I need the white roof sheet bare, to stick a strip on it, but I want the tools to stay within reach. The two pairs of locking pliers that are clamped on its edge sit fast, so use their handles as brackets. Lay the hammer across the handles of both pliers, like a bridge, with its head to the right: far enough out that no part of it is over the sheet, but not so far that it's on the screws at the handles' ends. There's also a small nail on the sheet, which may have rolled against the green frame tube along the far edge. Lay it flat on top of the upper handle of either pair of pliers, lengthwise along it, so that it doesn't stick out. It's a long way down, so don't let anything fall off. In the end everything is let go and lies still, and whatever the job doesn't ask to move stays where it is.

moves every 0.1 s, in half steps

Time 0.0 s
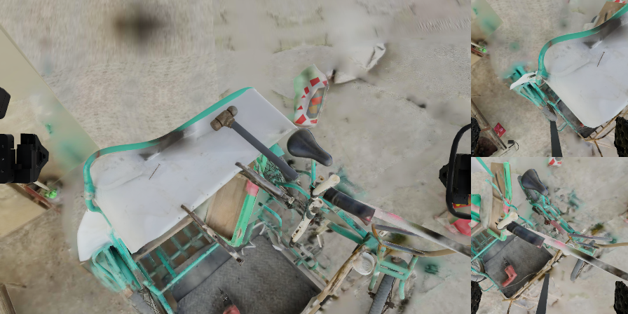C564 R587628305501587548600501495094 L411627314503588547600499497094

R477512516500494500500
R454524531500488500500
R447530537500486500500
R447532545502486500493
R449532553503488497493
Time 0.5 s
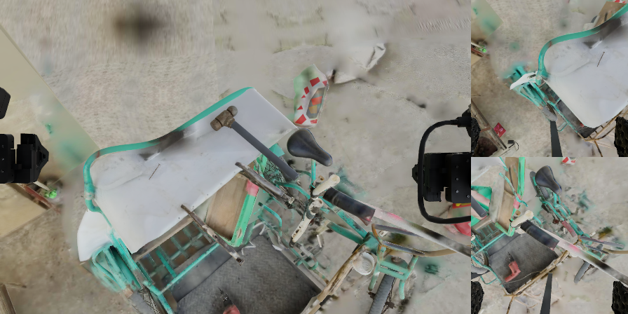C564 R577632309495588547600503506090 L411627314503588547600499497094

R442534559505486497500
R458526549505492497500
R460526550506492499495
R455526554506492499495
R440534559505486497500
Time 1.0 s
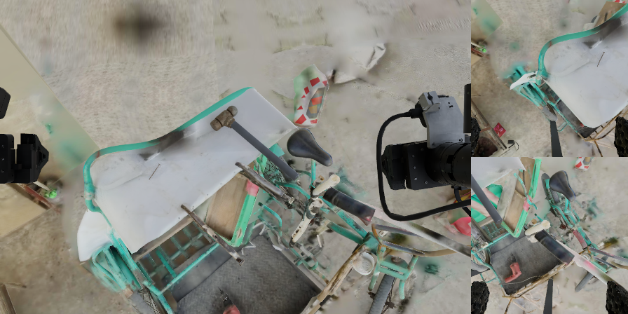C564 R566638317490588546599502517083 L411627314503588547600499497094

R454528548503490497500
R456528549505490497500
R453526552506490499500
R437534558506486499500
R451530546504490499500
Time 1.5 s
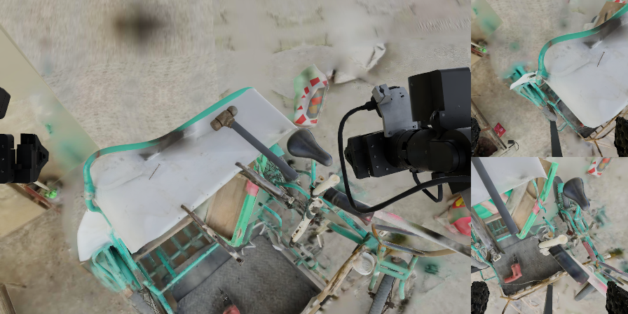C564 R554645325485588545596502528083 L411627314503588547600499497094

R452530548504490499492
R448528549506488499492
R435534556506484499500
R448524549506488499500
R447516553508486500500
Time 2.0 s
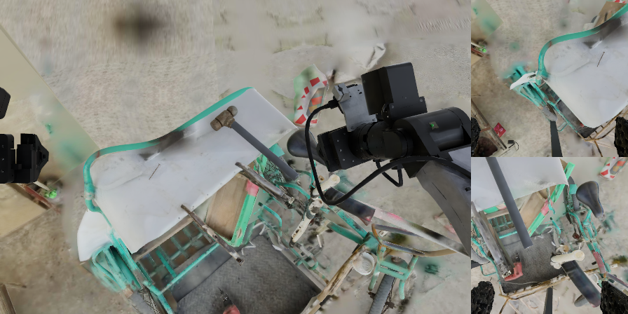C564 R544653332482589541593502536076 L411627314503588547600499497094

R443510556511486502500
R429512566513482501500
R440508553511484502500
R439508555511482502492
R435508558511480502492
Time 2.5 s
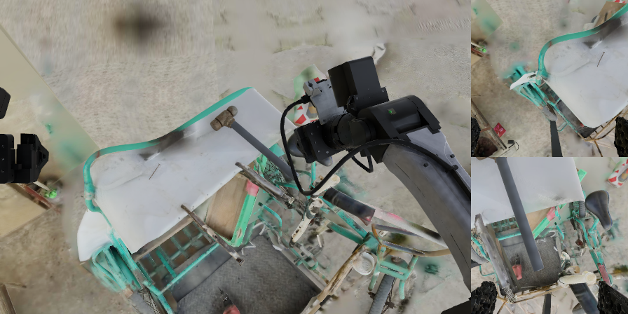C564 R534659339479589540590502543070 L411627314503588547600499497094

R423512565513476501500
R436512550511480502500
R435514548509480502500
R432510551509478504500
R418514562510476506500
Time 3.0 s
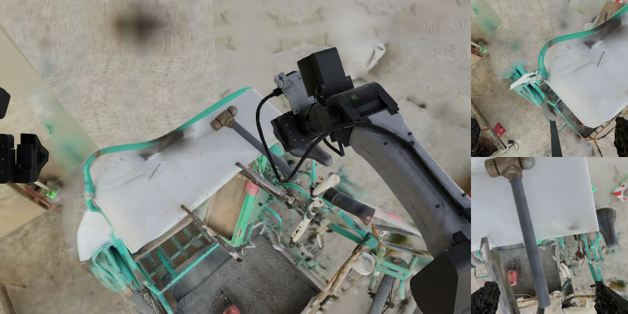C564 R524664348476588540585499553069 L411627314503588547600499497094

R430514545505478505500
R429518541505478505492
R426518544505476505492
R415522550505474505500
R430522537501478506500
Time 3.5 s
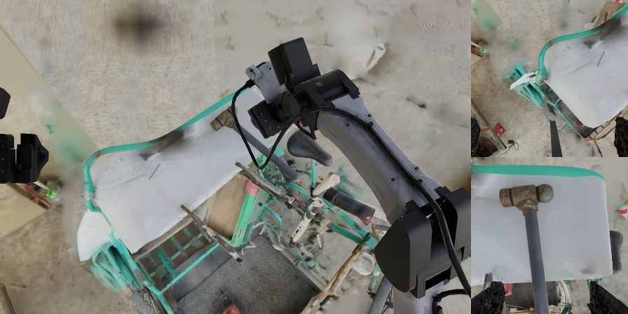C564 R511669358471587540579498561061 L411627314503588547600499497094

R435534528499478504500
R442534524499478502500
R442534524499480502500
R453544511496482501500
R469548499492486502500
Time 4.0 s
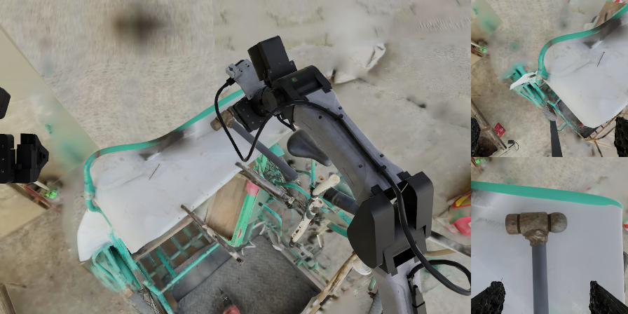C564 R503675364467586539574498568061 L411627314503588547600499497094

R477544497494488501500
R480538501497490503500
R480532503499492502500
R481532505499492504500
R480538503499492502500
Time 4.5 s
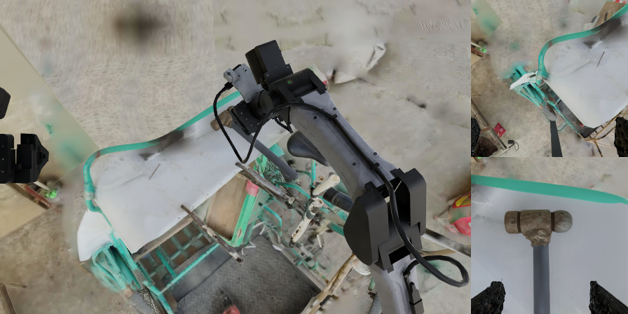C564 R502678365467587537573498569061 L411627314503588547600499497094

R482542500497492503500
R484546500497494503500
R483546498497494503500
R483540498497494503500
R483532498497494503500
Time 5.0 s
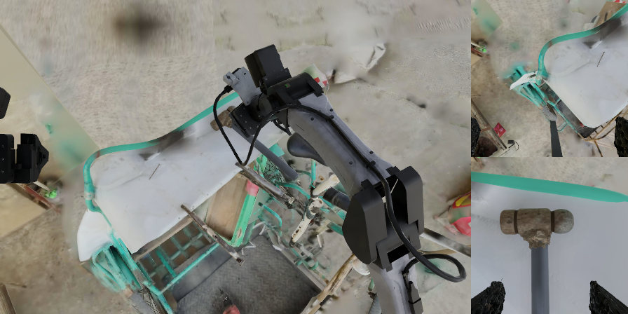C564 R502682365467587537572498569061 L411627314503588547600499497094

R483526498497494503500
R483524498497494503500
R483524498497494503500
R483522498497494503500
R483520498497494503500
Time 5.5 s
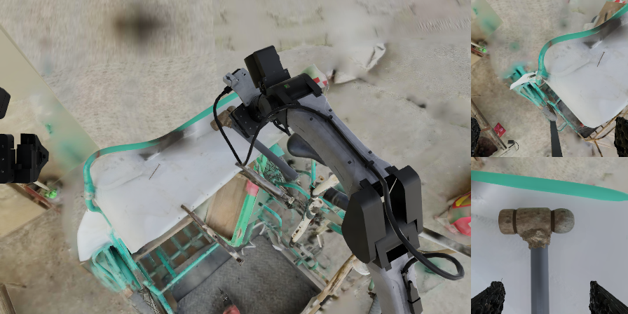C564 R502683365467587537572498569061 L411627314503588547600499497094

R483518498499494502500
R483518498499494504500
R483516498499494504500
R483516498499494504500
R485516495497494503500
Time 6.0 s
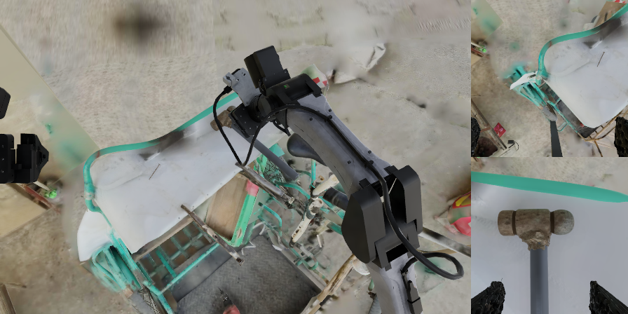C564 R502683366467587537572498569061 L411627314503588547600499497094

R485518495497494503500
R485518495497494503500
R485518495497494503500
R485518495497494503500
R485518495497494503500
R487514495499494502500
R489508496
R492500500
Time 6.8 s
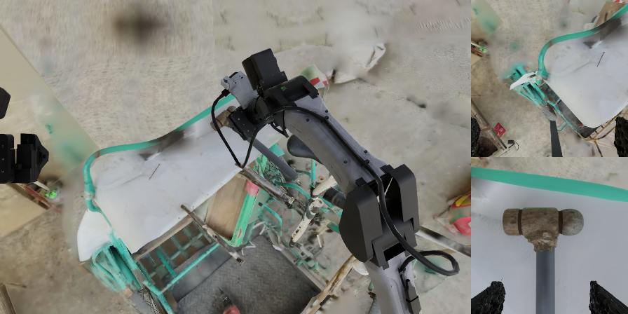C564 R500685365466587535571499570061 L411627314503588547600499497094

R496500501
hold
hold
R500522498
R501538496
R503548493500498500500
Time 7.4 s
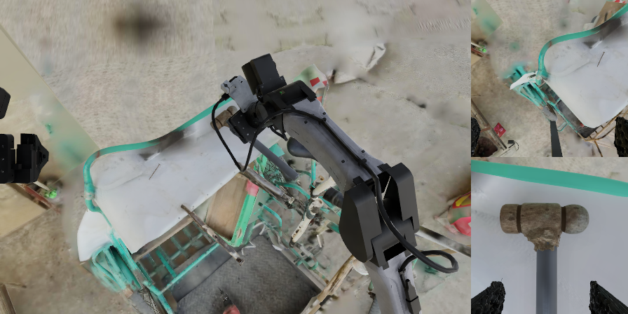C564 R500690364466588534571500571061 L411627314503588547600499497094

R501536498
R497520505505498503500
R496512507505498503500
R497510507
R499514504
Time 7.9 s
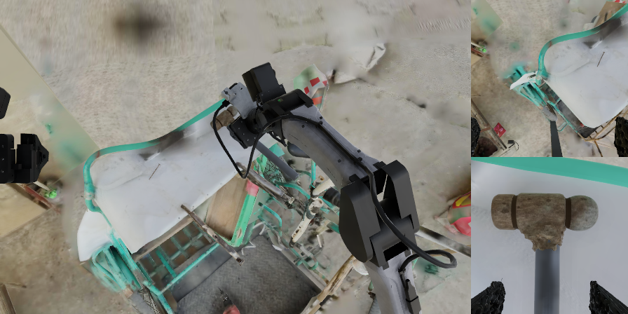C564 R500694364465587535570500571061 L411627314503588547600499497094

R502524500
R501528498
R503530497
R502524500
R502516500
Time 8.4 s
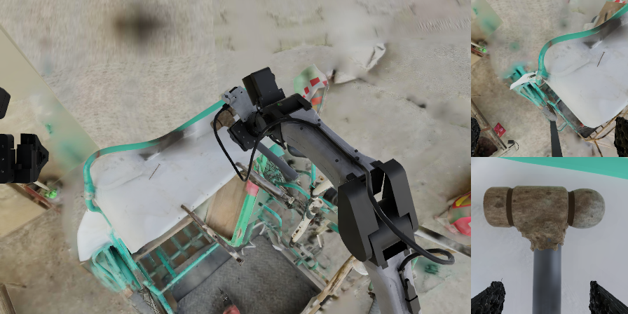C564 R500697364465587535570500571061 L411627314503588547600499497094

R502510500
R502508500
R503508497
R503508497
R503508497
R503508497
R503508497
R503508497
R503508497
R503508497
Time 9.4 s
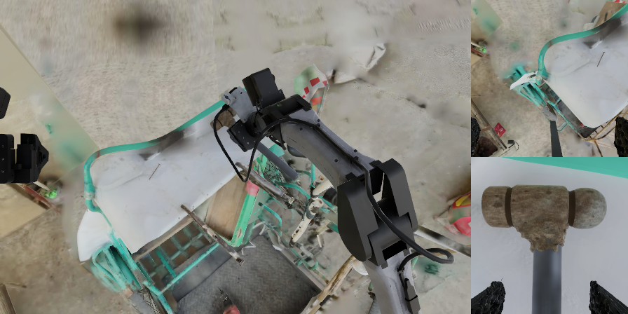C564 R500698364465587535570500571061 L411627314503588547600499497094

R502504500
hold
hold
hold
R502500501500500500460
R500500502500500500460
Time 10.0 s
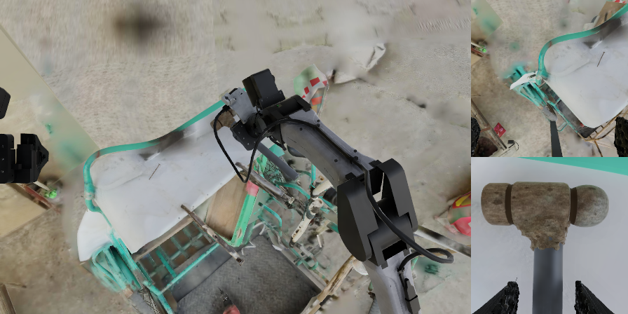C564 R500698364465587535570500572032 L411627314503588547600499497094

R500500502500500500460
R502500501500500500478
R500500502500500500481
R502500501500500500481
R500500502500500500481
R499488504
R497474507
R498474509
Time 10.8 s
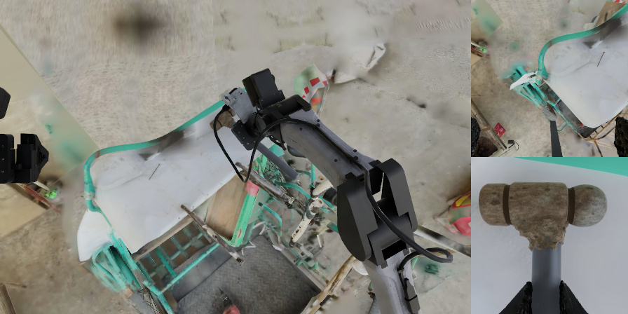C564 R500698364465587534570500572019 L411627314503588547600499497094

R497476507
R499476504
R501474504
R501476504
R501474504
R501476504
R501476504
R501476504
R501476504
R501476504
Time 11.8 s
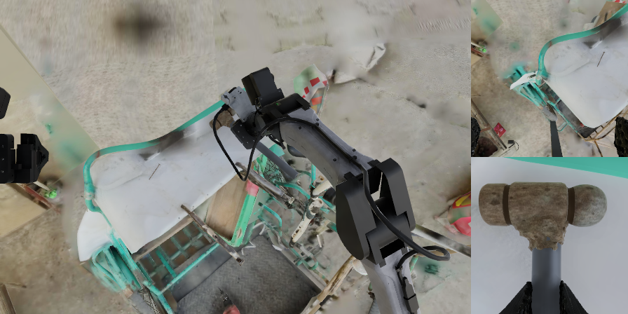C564 R500698364465587534570500572019 L411627314503588547600499497094

R501476504
R499476504
R497478505
R497478507
R498478509505502503490
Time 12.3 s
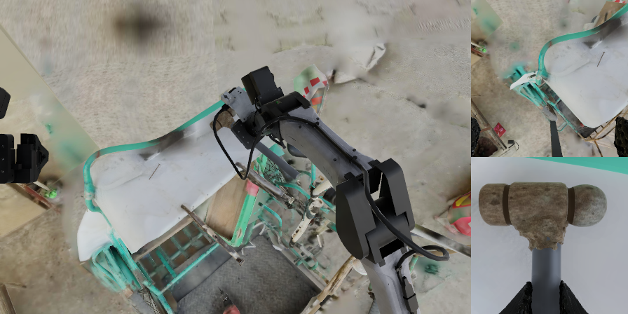C564 R500698364466588532569501572019 L411627314503588547600499497094

R498478509505502503490
R496478509505500503490
R496478509505500503490
R496478507505500503490
R496480507505502503490
R494448512512502506490
R493416516516502509490
R496384511516502509490
R501350506516502509490
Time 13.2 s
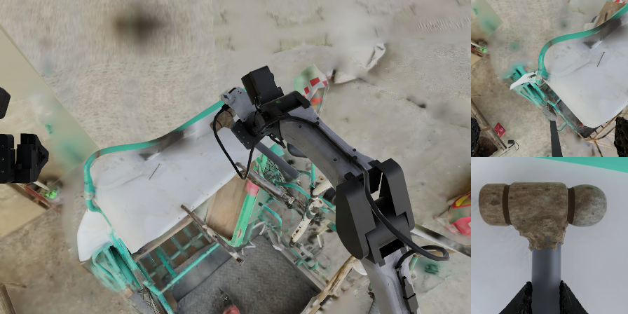C564 R500697363466589531569501572019 L411627314503588547600499497094

R499352506516502509490
R495358513521502512490
R493330514525502513490
R491334516526502515490
R490336521528502516490
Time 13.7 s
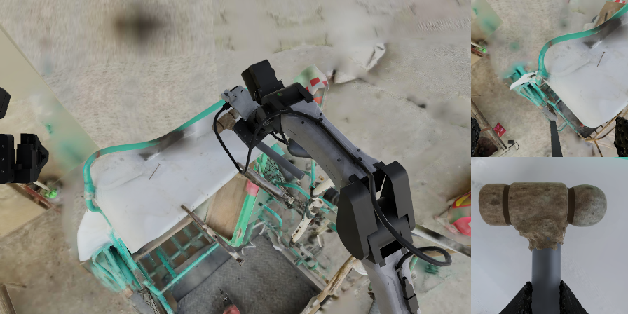C564 R502693360468591527569503572019 L411627314503588547600499497094

R489350525530502516490
R493328516528504514490
R493336516528502514490
R492342518528504514490
R496344507528512516490
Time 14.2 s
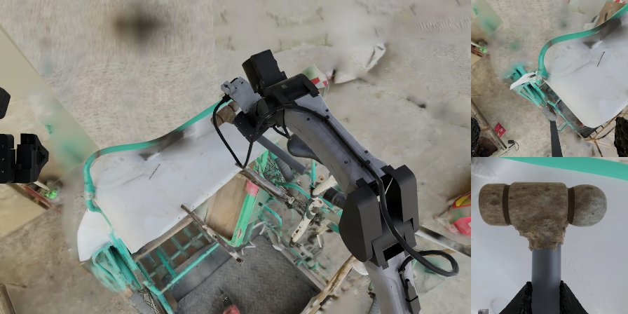C564 R502686360468590528569503572019 L411627314503588547600499497094

R497358505526512515490
R503346495528520514490
R504360481527532512490
R506378466525546513490
R502392465528554514490
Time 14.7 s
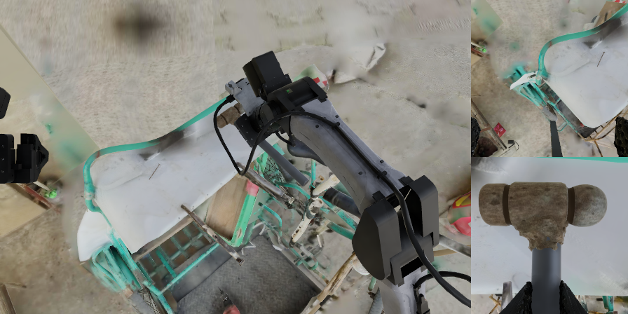C564 R504679352472591530578503563019 L411627314503588547600499497094

R498398476532560515490
R501398487537564516490
R506396492539568518490
R511396493541570517490
R512396491541572517490
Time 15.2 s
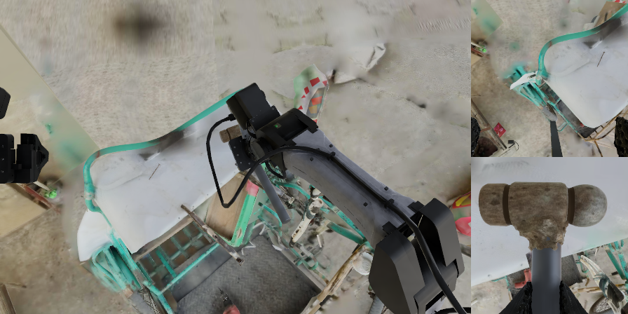C564 R504679340485592537593500536019 L411627314503588547600499497094

R512398491541572517490
R514402489539572516490
R517406486539572516490
R524410480538572512490
R532422470533572509490
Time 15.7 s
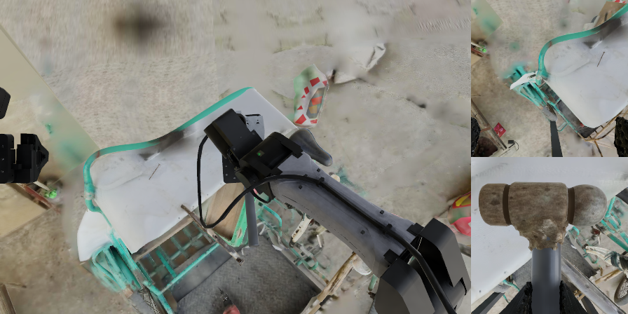C564 R502676332498589546600500503019 L411627314503588547600499497094

R539430466530572505490
R545436463529574501490
R548440460528574498490
R547442462528570496490
R544444467528566496490
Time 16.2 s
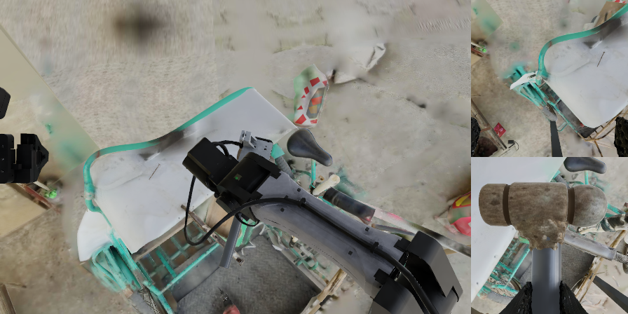C564 R504676320516588544595499468019 L411627314503588547600499497094

R538452485530554495490
R533466499527544494490
R529484510524532490490
R526492516522522489490
R521490520524516490490
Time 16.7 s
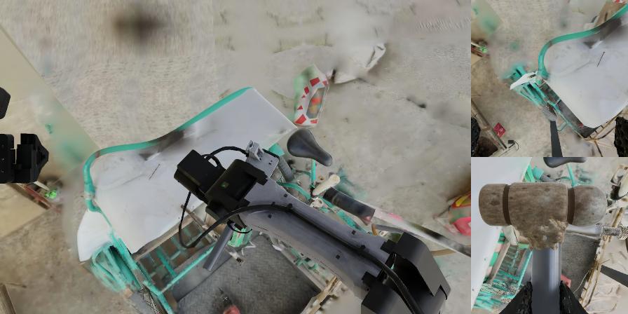C564 R505678317523588542587501451019 L411627314503588547600499497094

R519484520524512490490
R520484522524508490490
R521490520522508489490
R521494522522506489490
R520498522522506489490
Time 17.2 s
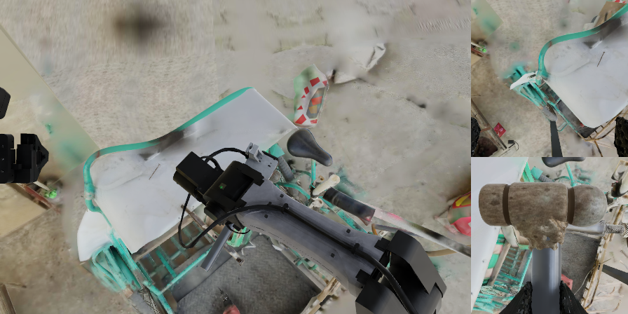C564 R505680317524587542586501449019 L411627314503588547600499497094

R519496520522506489490
R519488520522506489490
R521482520522506489490
R521478520522506489490
R523478519522506489490
R523478519522506489490
R523478519522506489490
R523478519522506489490
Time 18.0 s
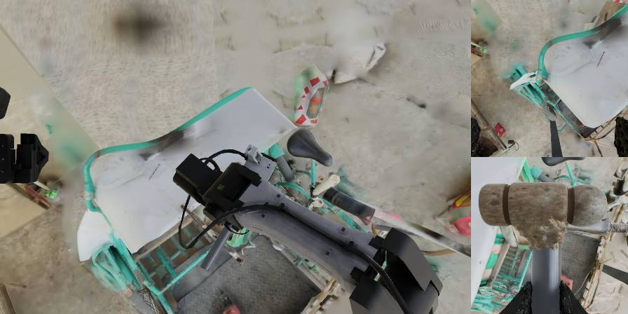C564 R504682318524587542586501449019 L411627314503588547600499497094

R523478519522506489490
R521476518520504489490
R518476516519504492490
R514474515517502494490
R511476514515502494490
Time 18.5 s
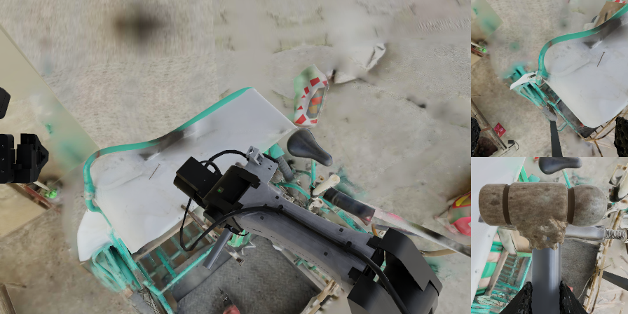C564 R506683318527585545585501448019 L411627314503588547600499497094

R511474514513502495490
R511474512513502495490
R511474512513500495490
R511474512513500495490
R511474512511500495490
R511472512511500495490
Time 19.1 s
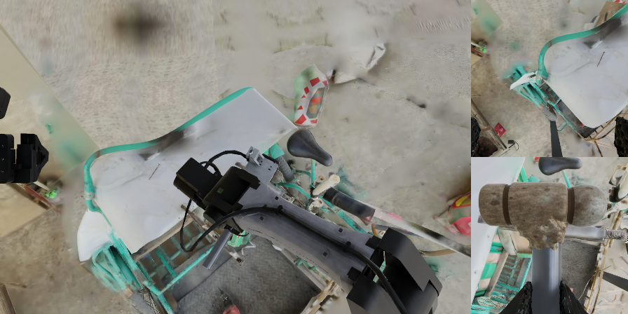C564 R506683318527585546585501447019 L411627314503588547600499497094

R511472512511500495490
R511488512511500495490
R511502512511500495490
R509518510511500495490
R507522511510500498490
R503514512510500498490
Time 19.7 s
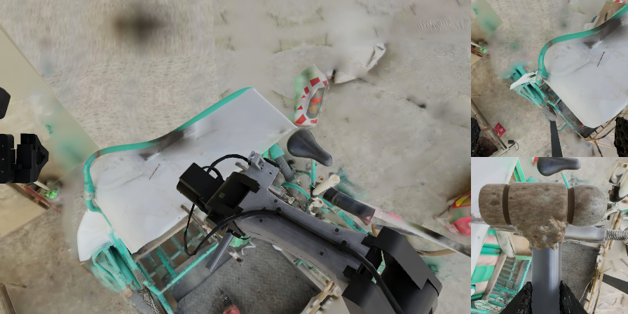C564 R507687318528584547585501447019 L411627314503588547600499497094

R501514512510500498490
R501514512510500498490
R504514509507500496490
R506516509507500494490
R504516509507500494490
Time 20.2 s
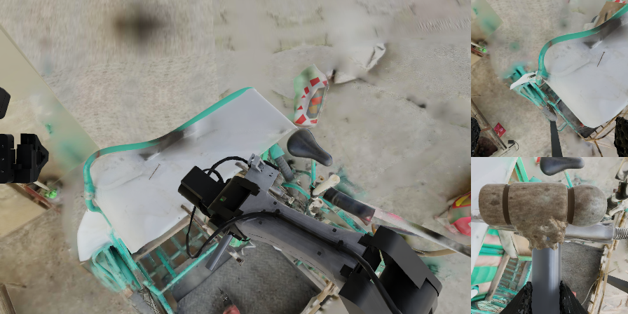C564 R506689319527584548585503447019 L411627314503588547600499497094

R504514509507500494490
R506518509504500493490
R506522507504500493490
R507522504503500493490
R509522502503500493490
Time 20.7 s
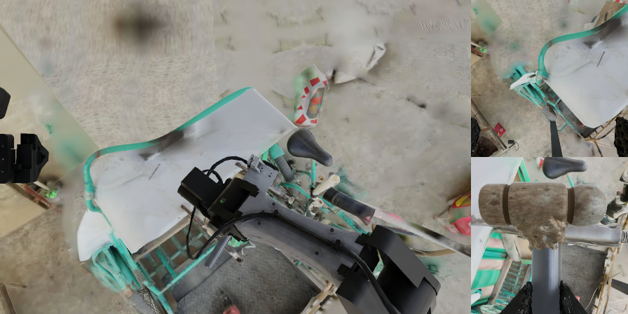C564 R506690320526582550585505447019 L411627314503588547600499497094

R508520500500500492490
R508520500498500492490
R508520500498500492490
R508520498498500492490
R508520498498500492490
R508520498498500492490
R508520498498500492490
R508520498498500492490
R508518498498500492490
R508518498498500492490
R508518498498500492490
R508518498496500493490
R508518498499500494514
R508518498497500495511
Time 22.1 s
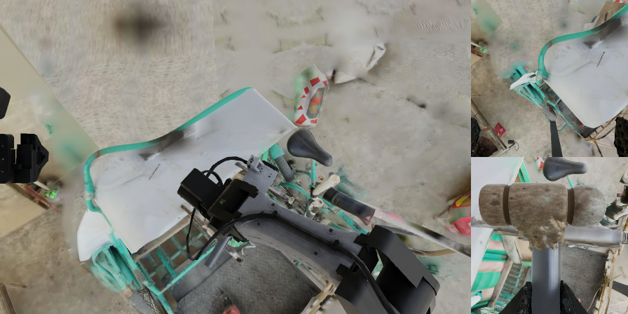C564 R506691320528581551585504447025 L411627314503588547600499497094

R508518498497500495510
R505510495
R503502495
R501502496
R497502495494498501535
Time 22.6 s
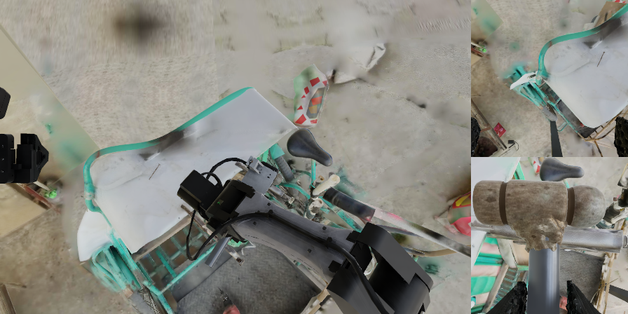C564 R507692321530580552585503447039 L411627314503588547600499497094

R493502496494498501535
R493504496495498503518
R491500496
R491496496497498505500
R491496496497498505500
R491496496497498505500
R491496496495498505500
R493496497495500505500
R493496497495500505500
R491496498495500505500
R491496498495498505500
R491496498495498505500
R491496498497498505500
R491496498497500505500
R489488498497500507500 L516524509496506501490
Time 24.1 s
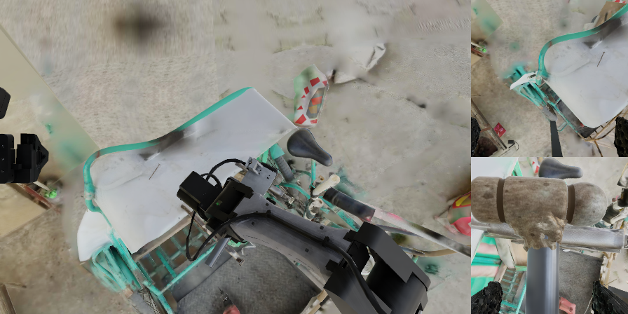C564 R507693320531580552585502447065 L411627314503588547600499497092

R487478499498498511500 L533548517492514500490
R488476501500498510500 L537554520490514500494
R487452499498498511500 L543558527492516502488
R489428498498498511500 L543562533492516502488
R489406498498498511500 L547572536490518502493
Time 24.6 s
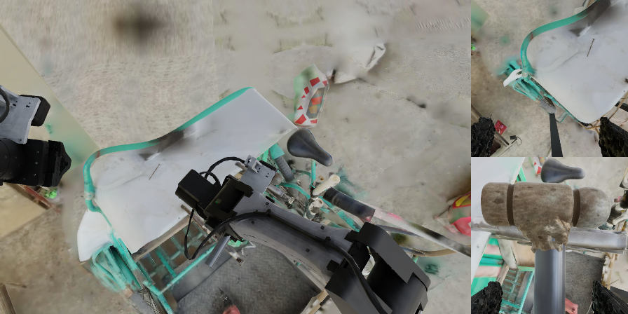C564 R506691321530580553585503447065 L419638316508592539599498485074

R494414493498498509500 L532552532495512503500
R507406488497498507500 L534552531495512503488
R517400484495498505500 L538556530495514503488
R519388483495498505500 L547570532491518504493
R517400486495498505500 L535558527493512504500
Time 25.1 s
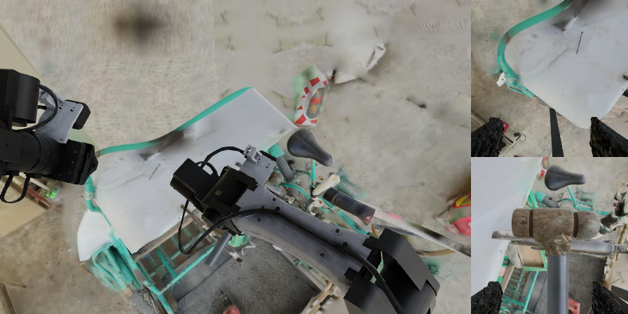C564 R505680322528580553585505447065 L427650321511594532597498475062

R541410480495494505500 L535556529493512504488
R564418475493492504500 L537558528493514506488
R583418470492488502500 L548572530491518506493
R570436475490492502500 L536562520491514504500
R570446474490490502500 L534560521493514506488
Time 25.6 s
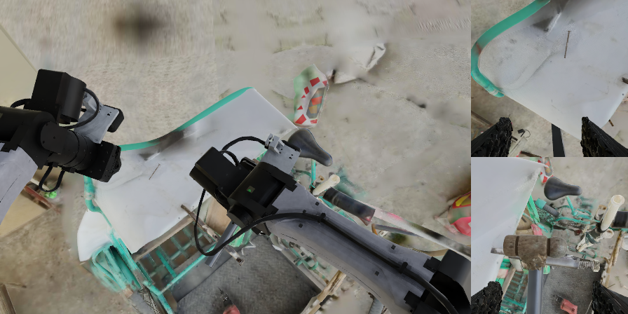C564 R514667321526579556586507450065 L434660326512596525594498466047

R573456469488486501500 L536558524493516506488
R588454463486484501500 L547572526489522507493
R565452472489488507500 L537562520489518507500
R559448472490486511500 L528556516493514506493
R562456467488484509500 L524550517497512505493
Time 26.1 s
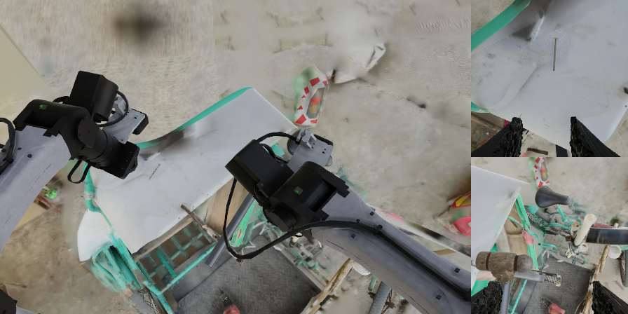C564 R528660319527578556588504453065 L441670330511597520591498458034

R577458462485482508500 L527558518495514505500
R560462466488484509500 L523554511493512506500
R555460465488482509500 L516556507495510505500
R557466462485480508500 L510554506497506505500
R573464459483480508500 L508560508497506505500
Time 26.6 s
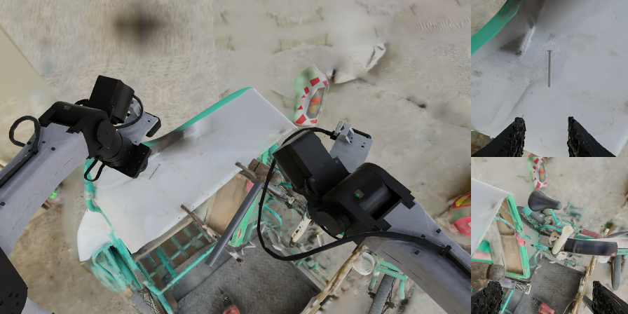C564 R542653317525579556590502456065 L444678333511598518589498454032

R556468460486482509500 L506552507497504503500
R552466459488480509500 L505544503497504503500
R554468457486478509500 L504536501
R566464456486478509500 L505538503
R548470458488478509500 L504538499497504503500
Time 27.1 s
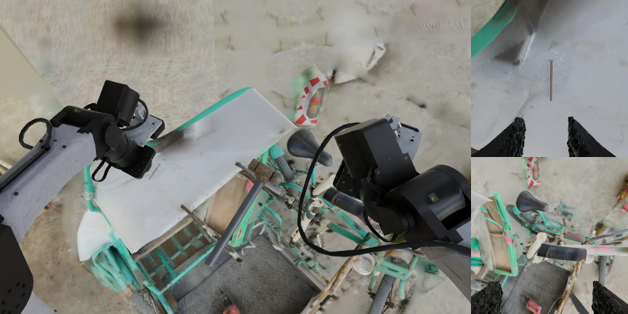C564 R557646315525580554591500459065 L445684335511598519589499454032

R538468458490476511500 L503532495495504503500
R530472462491476512500 L503522493495504503500
R533468466493478514500 L502518491495504503500
R525464467495478513500 L502518491495504503500
R506464472499478515500 L502518491495504503500
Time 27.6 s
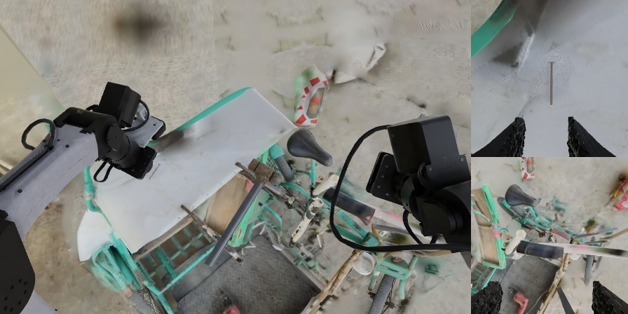C564 R568643312524583550593496463065 L445685335511598518589499454032

R491476478502480516500 L502518491495504503500
R483488481502484516500 L502518491495504503500
R484494483502486516500 L502518491495504503500
R484502483502488516500 L502516491
R486506485502490516500 L501510494
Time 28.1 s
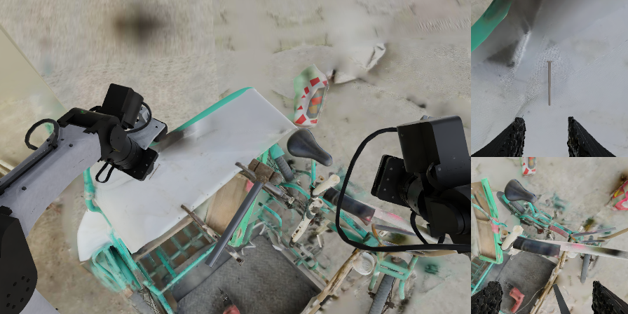C564 R569644310522584549594494467065 L445687335510598517588499452032

R483506488504490516500 L499506494
R484502491506490517500
R480496494508490519500
R481488496510490518500
R479482499510490518500
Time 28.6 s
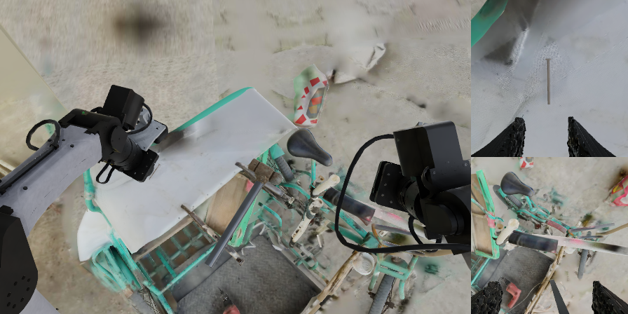C564 R569648309522586547594493468065 L445687334510598516588499452032

R479482499510492518500
R481482496510492518500
R481482496510492518500
R481482496510492518500
R481482496510492518500
R481482496510492518500
R481486496508492517500
R482494500505492511500
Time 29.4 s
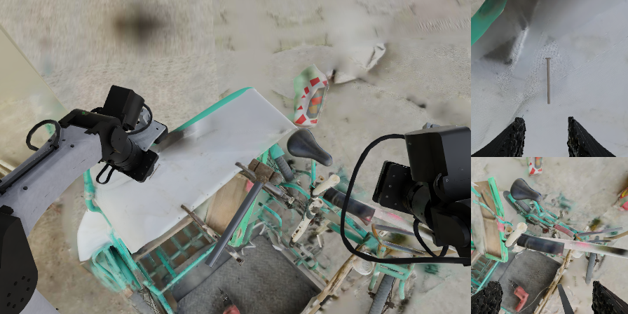C564 R568645309518584551595499469065 L445687334510598516588499452032

R486502501500494508500
R488506501497496507500
R490504500499496506500
R490504502499496504500
R492504502
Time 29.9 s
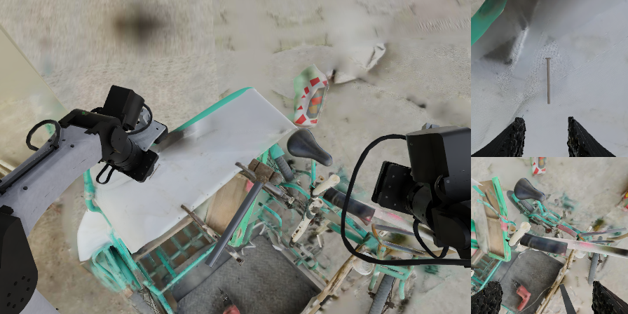C564 R567645309516584552595500470065 L445687334510598516588499452032

R492504500
R492504500
R492504500
R492502500
R492502502
R492502502
R494502501
R494502501
R494502499
R494502499
R494502499
R494502499
R494502499
R496502501
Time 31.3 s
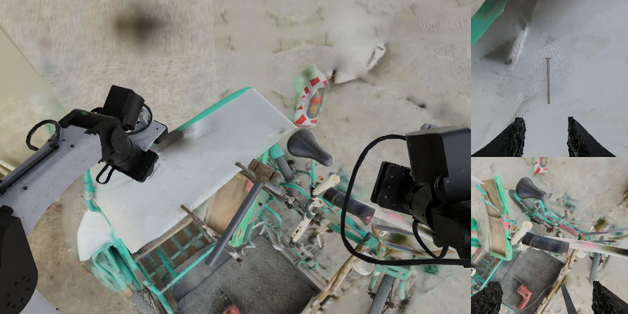C564 R567645309515584552596501471065 L445687334510598516588499452032

hold
hold
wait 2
L504514507
L507530513500496500500
L510542516
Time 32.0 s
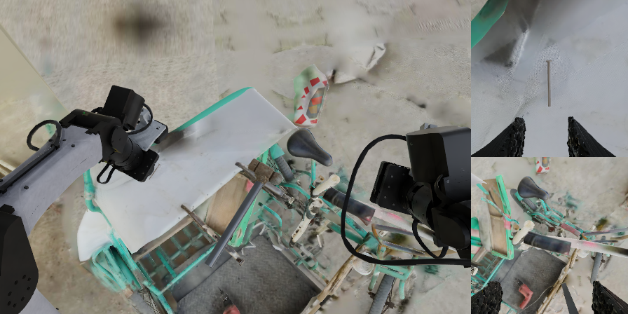C564 R567645309514585552596502471065 L445689335510598516588499452032

L510550516
L512542516500496500500
L510534516
L510528516
L507522511
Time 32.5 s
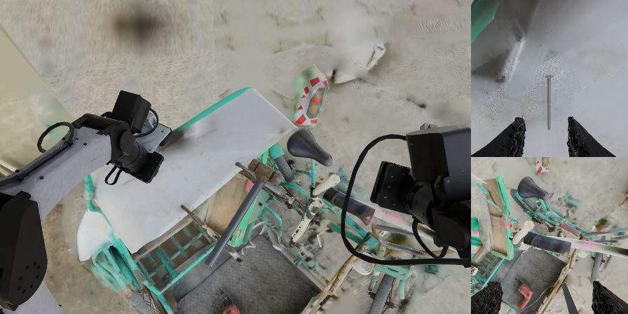C564 R567645309514585552596502471065 L446695337510598516588499453032

L506524509
L506524507
L506528507
L505530505
L505524505
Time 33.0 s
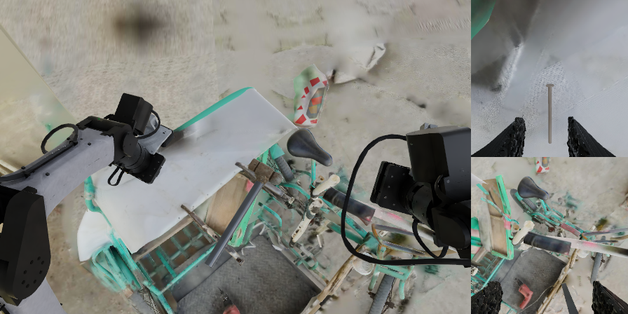C564 R567645309514585552596502471065 L447698337510598516588499453032

L505518505
L505512505
L505512503
L504512501
L504512501
L504512501
L504512501
L504512501
L504512501
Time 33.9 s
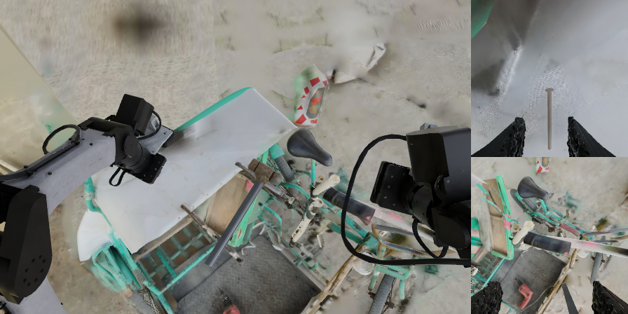C564 R567645309514585552596502471065 L447699338510598517588499453032

L504510501
L502506501
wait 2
L500506502
L500508502
L500508502500498500494
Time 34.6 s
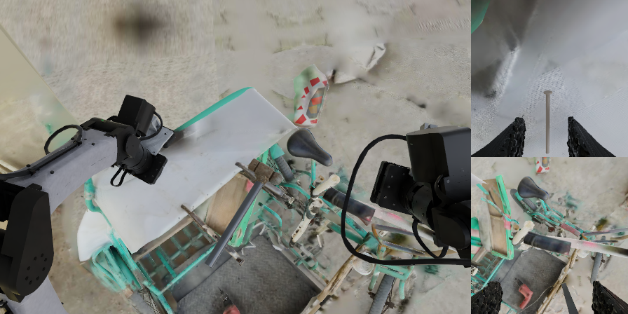C564 R567645309514585552596502471065 L447699338510598516589499454031

L500508502500498500494
L499508502500498500488
L497508503500498500488
L496508501500500502488
L494506499500500502490
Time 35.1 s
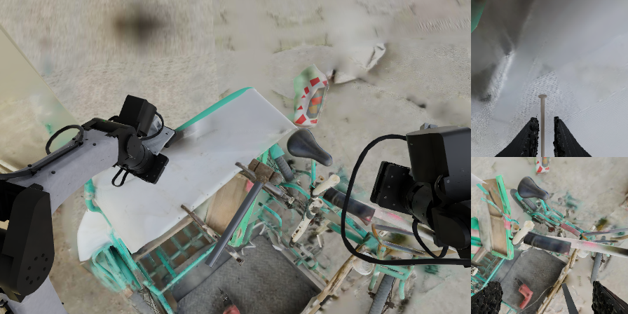C564 R567645309514585552596502471065 L448699338511598517589498454011

L494506499500500502492
L492506500499498502495
L489506498
L489506498
L489506498
L491506498
L491498498499500502504
L491488498
L491488498
L493490497
L494488499
L494488499
L494488499
L494488499
L494488499
L494488499
L494488499
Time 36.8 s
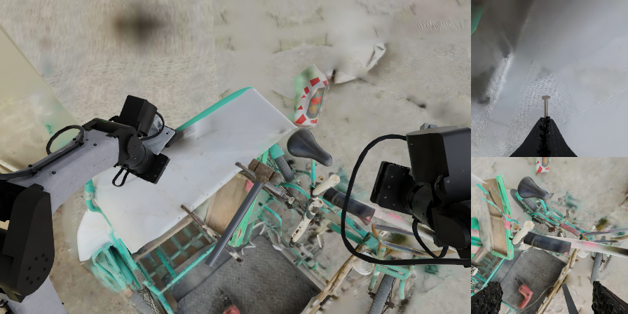C564 R567645309514585552596502471065 L449699338511598517589498454003

L494490499
L496490499
L498490499
L498488499
L499478502502500500500
L499466504506500499500
L498432500
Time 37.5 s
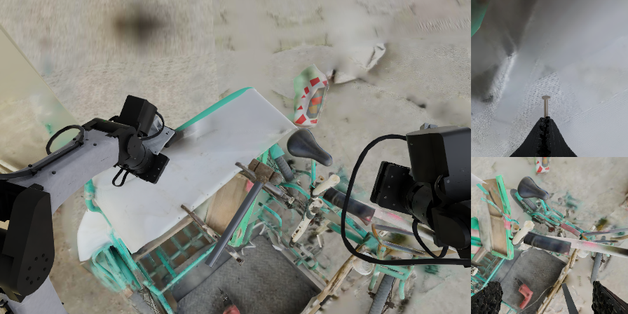C564 R567645309514585552596502471065 L448699338510598517589499454003

L497400497506500499500
L499370494507498496500
L500352492509496496500
L507374476507488496500
L513402460503478495500
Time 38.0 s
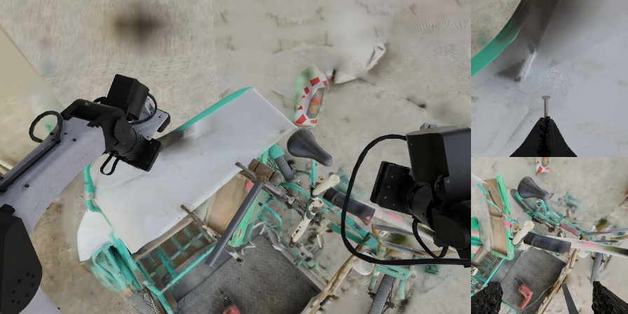C564 R567645309514585552596502471065 L447682338509597521590501457003

L524436445499464496500
L536452442501456494500
L540460443503448493500
L536468442504442493500
L532472441503440495500
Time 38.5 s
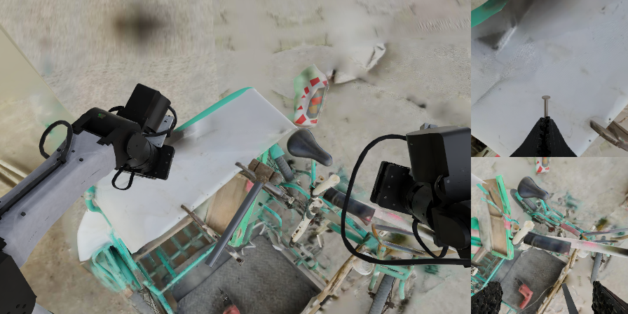C564 R567645309514585552596502471065 L456676329504597522598500480003

L530476442503438495500
L528474444505438495500
L525476441505436495500
L523478441505436497500
L523480441503436497500
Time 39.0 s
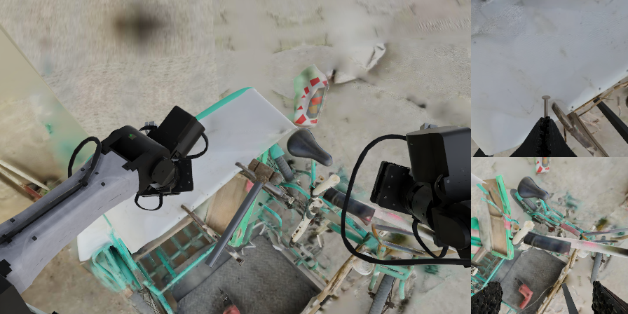C564 R567645309514585552596502471065 L464675320497597524599500513003

L521482442502436500500
L520482444502436501500
L522482446502436501500
L526482451504436501500
L526486451503436503500
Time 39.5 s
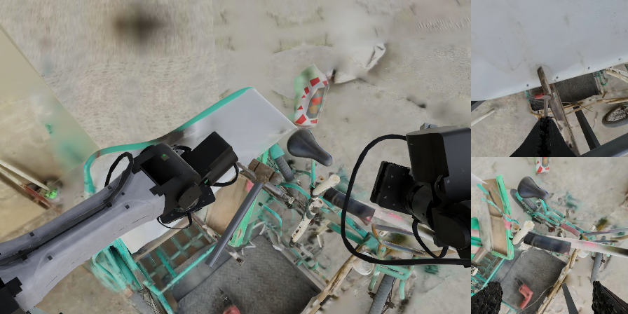C564 R567645309514585552596502471065 L472674310490597523589499545003

L523488449501436506500
L518492455501442506500
L513496458501448506500
L505510470501458506500
L501522479499470506500
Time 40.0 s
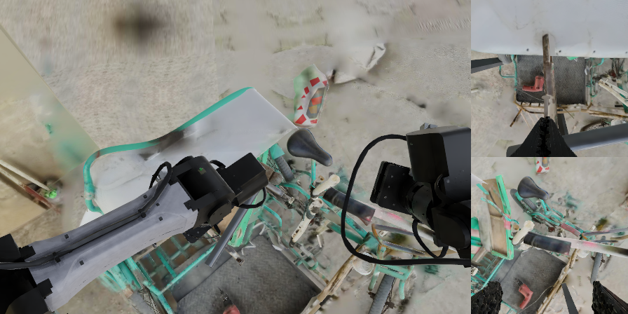C564 R567645309514585552596502471065 L478675303483596520572499569003

L500530490499480504500
L499532494499488504500
L499532496501494504500
L501532498
L501526498
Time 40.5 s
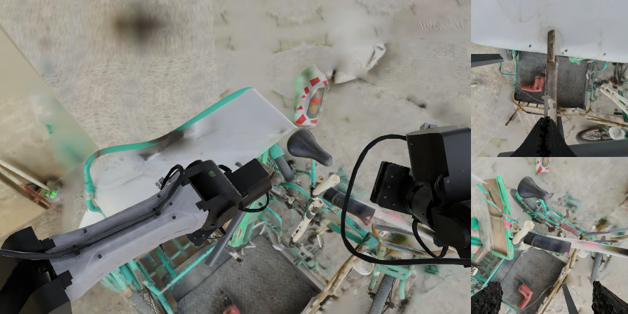C564 R567645309514585552596502471065 L479680303480596518568500574003

L501524498
L501524498
L499526496
L501526498
L499522496
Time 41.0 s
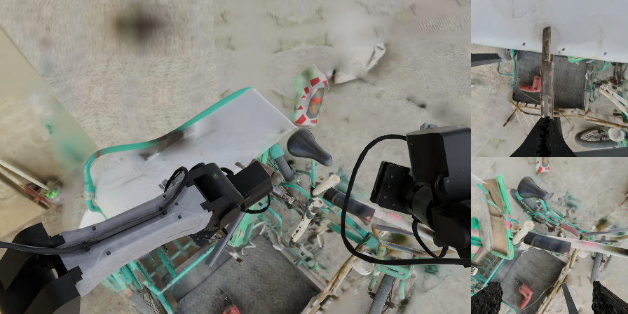C564 R567645309514585552596502471065 L480684304480596518568500574003

L499516496
L497512495
L496510493
L494510493
L494510491
L494508491
L494508493
L494508493
L494508493
L494508493
L494508493
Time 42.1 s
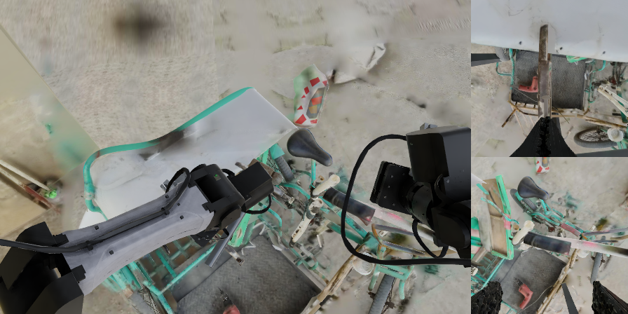C564 R567645309514585552596502471065 L480684304480596519568499574003

L494508493
L495506495
L498502499
hold
hold
L500512500
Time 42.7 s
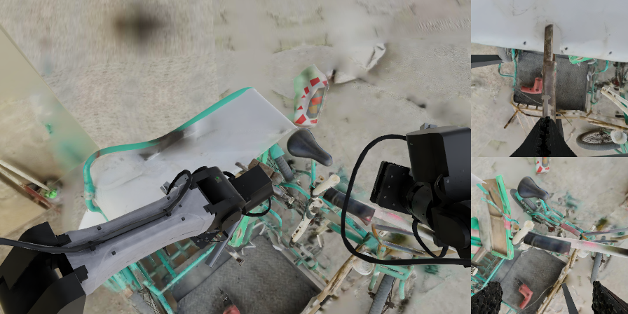C564 R567645309514585552596502471065 L479685303479596518568501574003

L498520500500498500500
L498522500
L498522500
L503518503
L501516504
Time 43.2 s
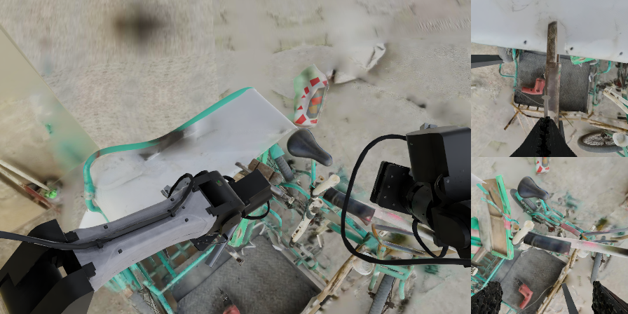C564 R567645309514585552596502471065 L479689303478596518567501574003

L503514503
L501514504
L503512503
L503514503
L501510504
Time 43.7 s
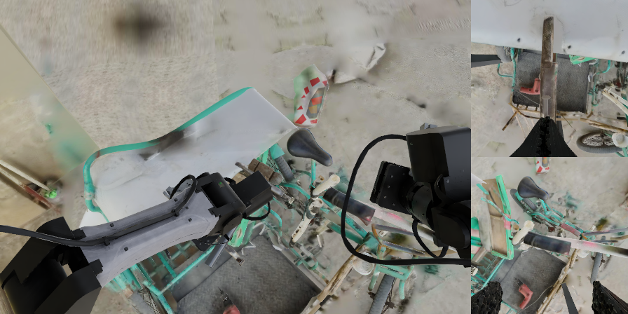C564 R567645309514585552596502471065 L480692303479596518567501574003

L500506502
hold
hold
hold
L498500500500498500519
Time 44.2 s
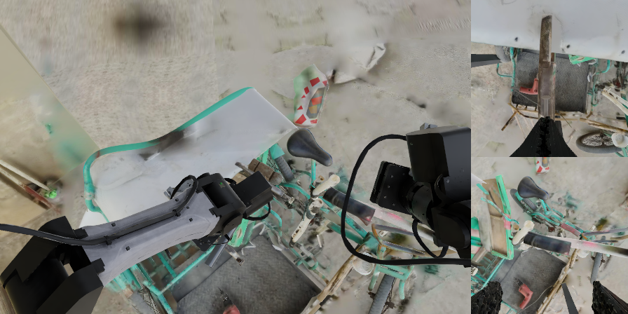C564 R567645309514585552596502471065 L480692303479596518567501574006

L498500500500498500519
L498500500500498500513
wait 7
L500494502500500498500
L500488502501500498500
L502454501
L502422500
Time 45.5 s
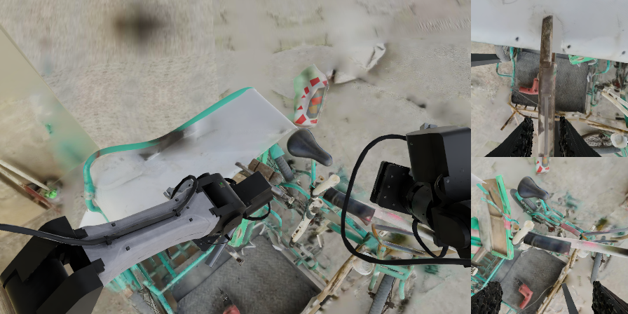C564 R567645309514585552596502471065 L480691303479596518567501575021

L498388500501502498500
L492364500
L456364498502510500500
L423368497502516501500
L389378501503524505500
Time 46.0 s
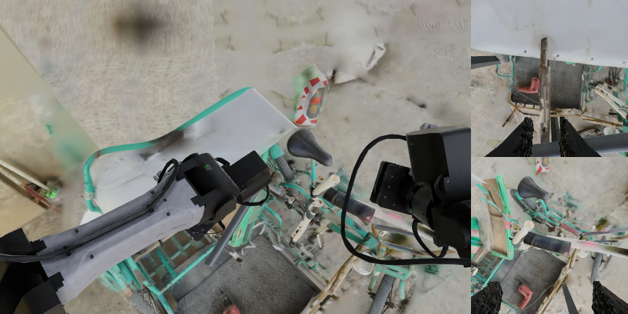C564 R567645309514585552596502471065 L477674306481596521568497573021

L374388507506530507500
L369400504505536511500
L369408500503540514500
L373412501503542514500
L375414500503542512500
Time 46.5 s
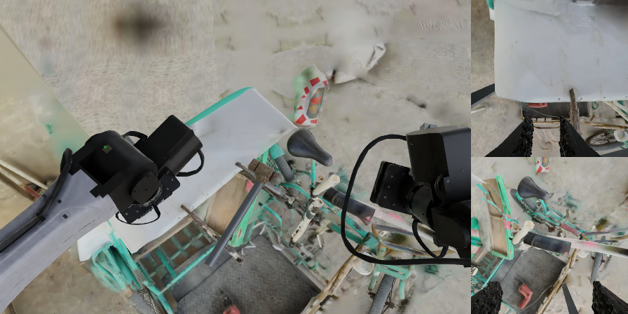C564 R567645309514585552596502471065 L453656310482594528578496562021

L375412500505544511500
L379412499505544511500
L403422496506542507500
L431432495505538505500
L460442495506536499500
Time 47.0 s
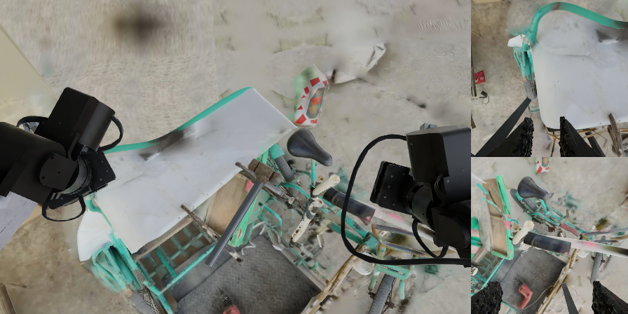C564 R567645309514585552596502471065 L431646312480593531587502550021

L474446496507530496500
L488454494507524494500
L501468494508518492500
L509478494508514490500
L509486494508510490500
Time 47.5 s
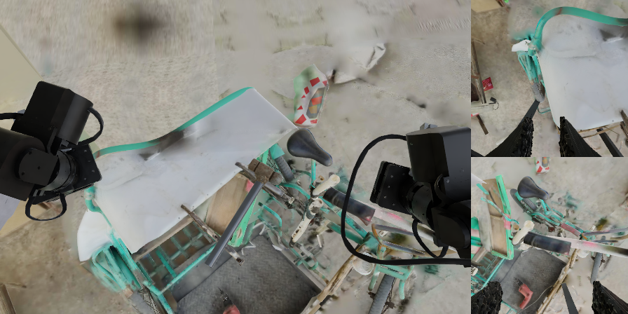C564 R567645309514585552596502471065 L427645312481593531591505542021

L509492496508508490500
L507498496508508492500
L508496500510506489500
L510492506512506489500
L512484507514506489500
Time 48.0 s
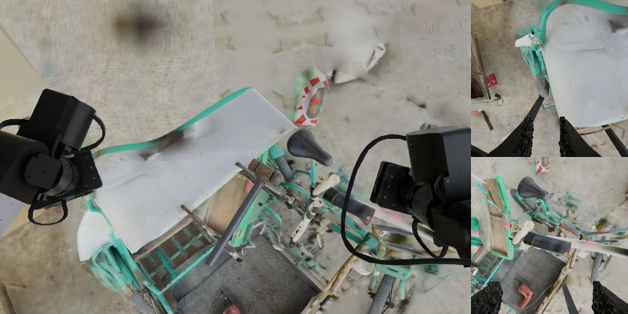C564 R567645309514585552596502471065 L426648310480594528591507541021

L512480509514506489500
L512478507514506489500
L512476507514506489500
L512478506514506489500
L512478506514504489500
L512478506514504489500
L512476506514504489500
L512476506514504489500
L512476506514504489500
L512476506514504489500
L512476506514504489500
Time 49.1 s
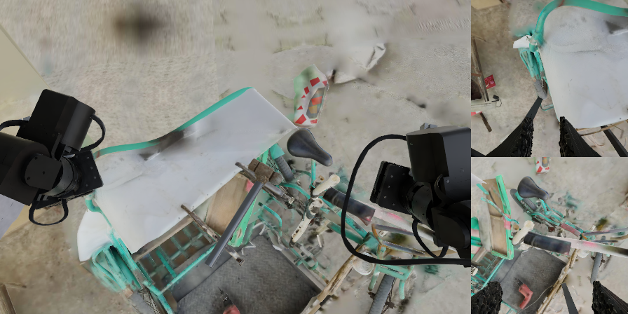C564 R567645309514585552596502471065 L427648311481594530591505540021

L510478506512504491500
L507486504509504494500
L505494505503504497500
L505498505
L503498503
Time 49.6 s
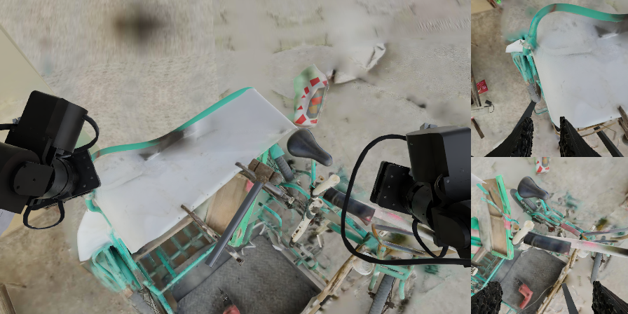C564 R567645309514585552596502471065 L428646311484593534592501539021

L503498503
L503498503
L503498503
L503498503
L503498503
L503498503
L501498504
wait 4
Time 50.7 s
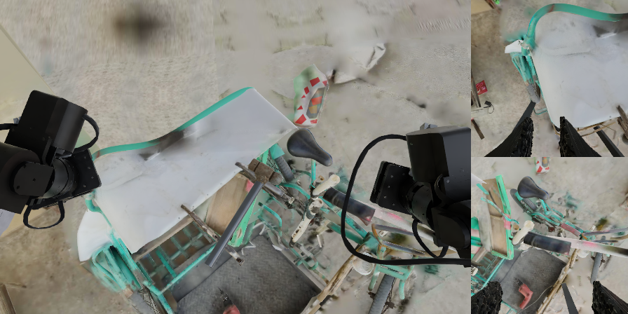C564 R567645309514585552596502471065 L428646311485593534592501538021

hold
hold
hold
hold
hold
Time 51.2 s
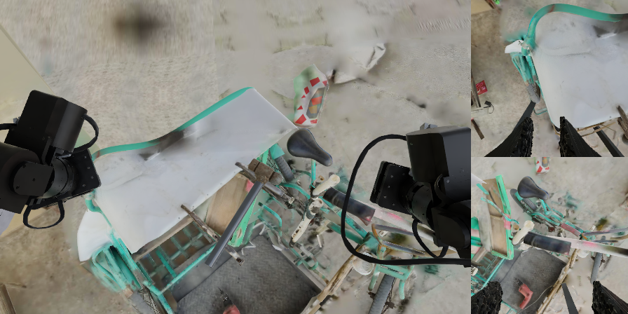C564 R567645309514585552596502471065 L428646311485593534592501538021

hold
hold
hold
hold
hold
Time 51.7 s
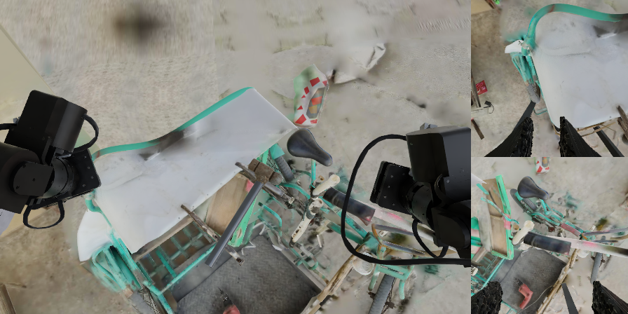C564 R567645309514585552596502471065 L428646311485593534592501538021

done
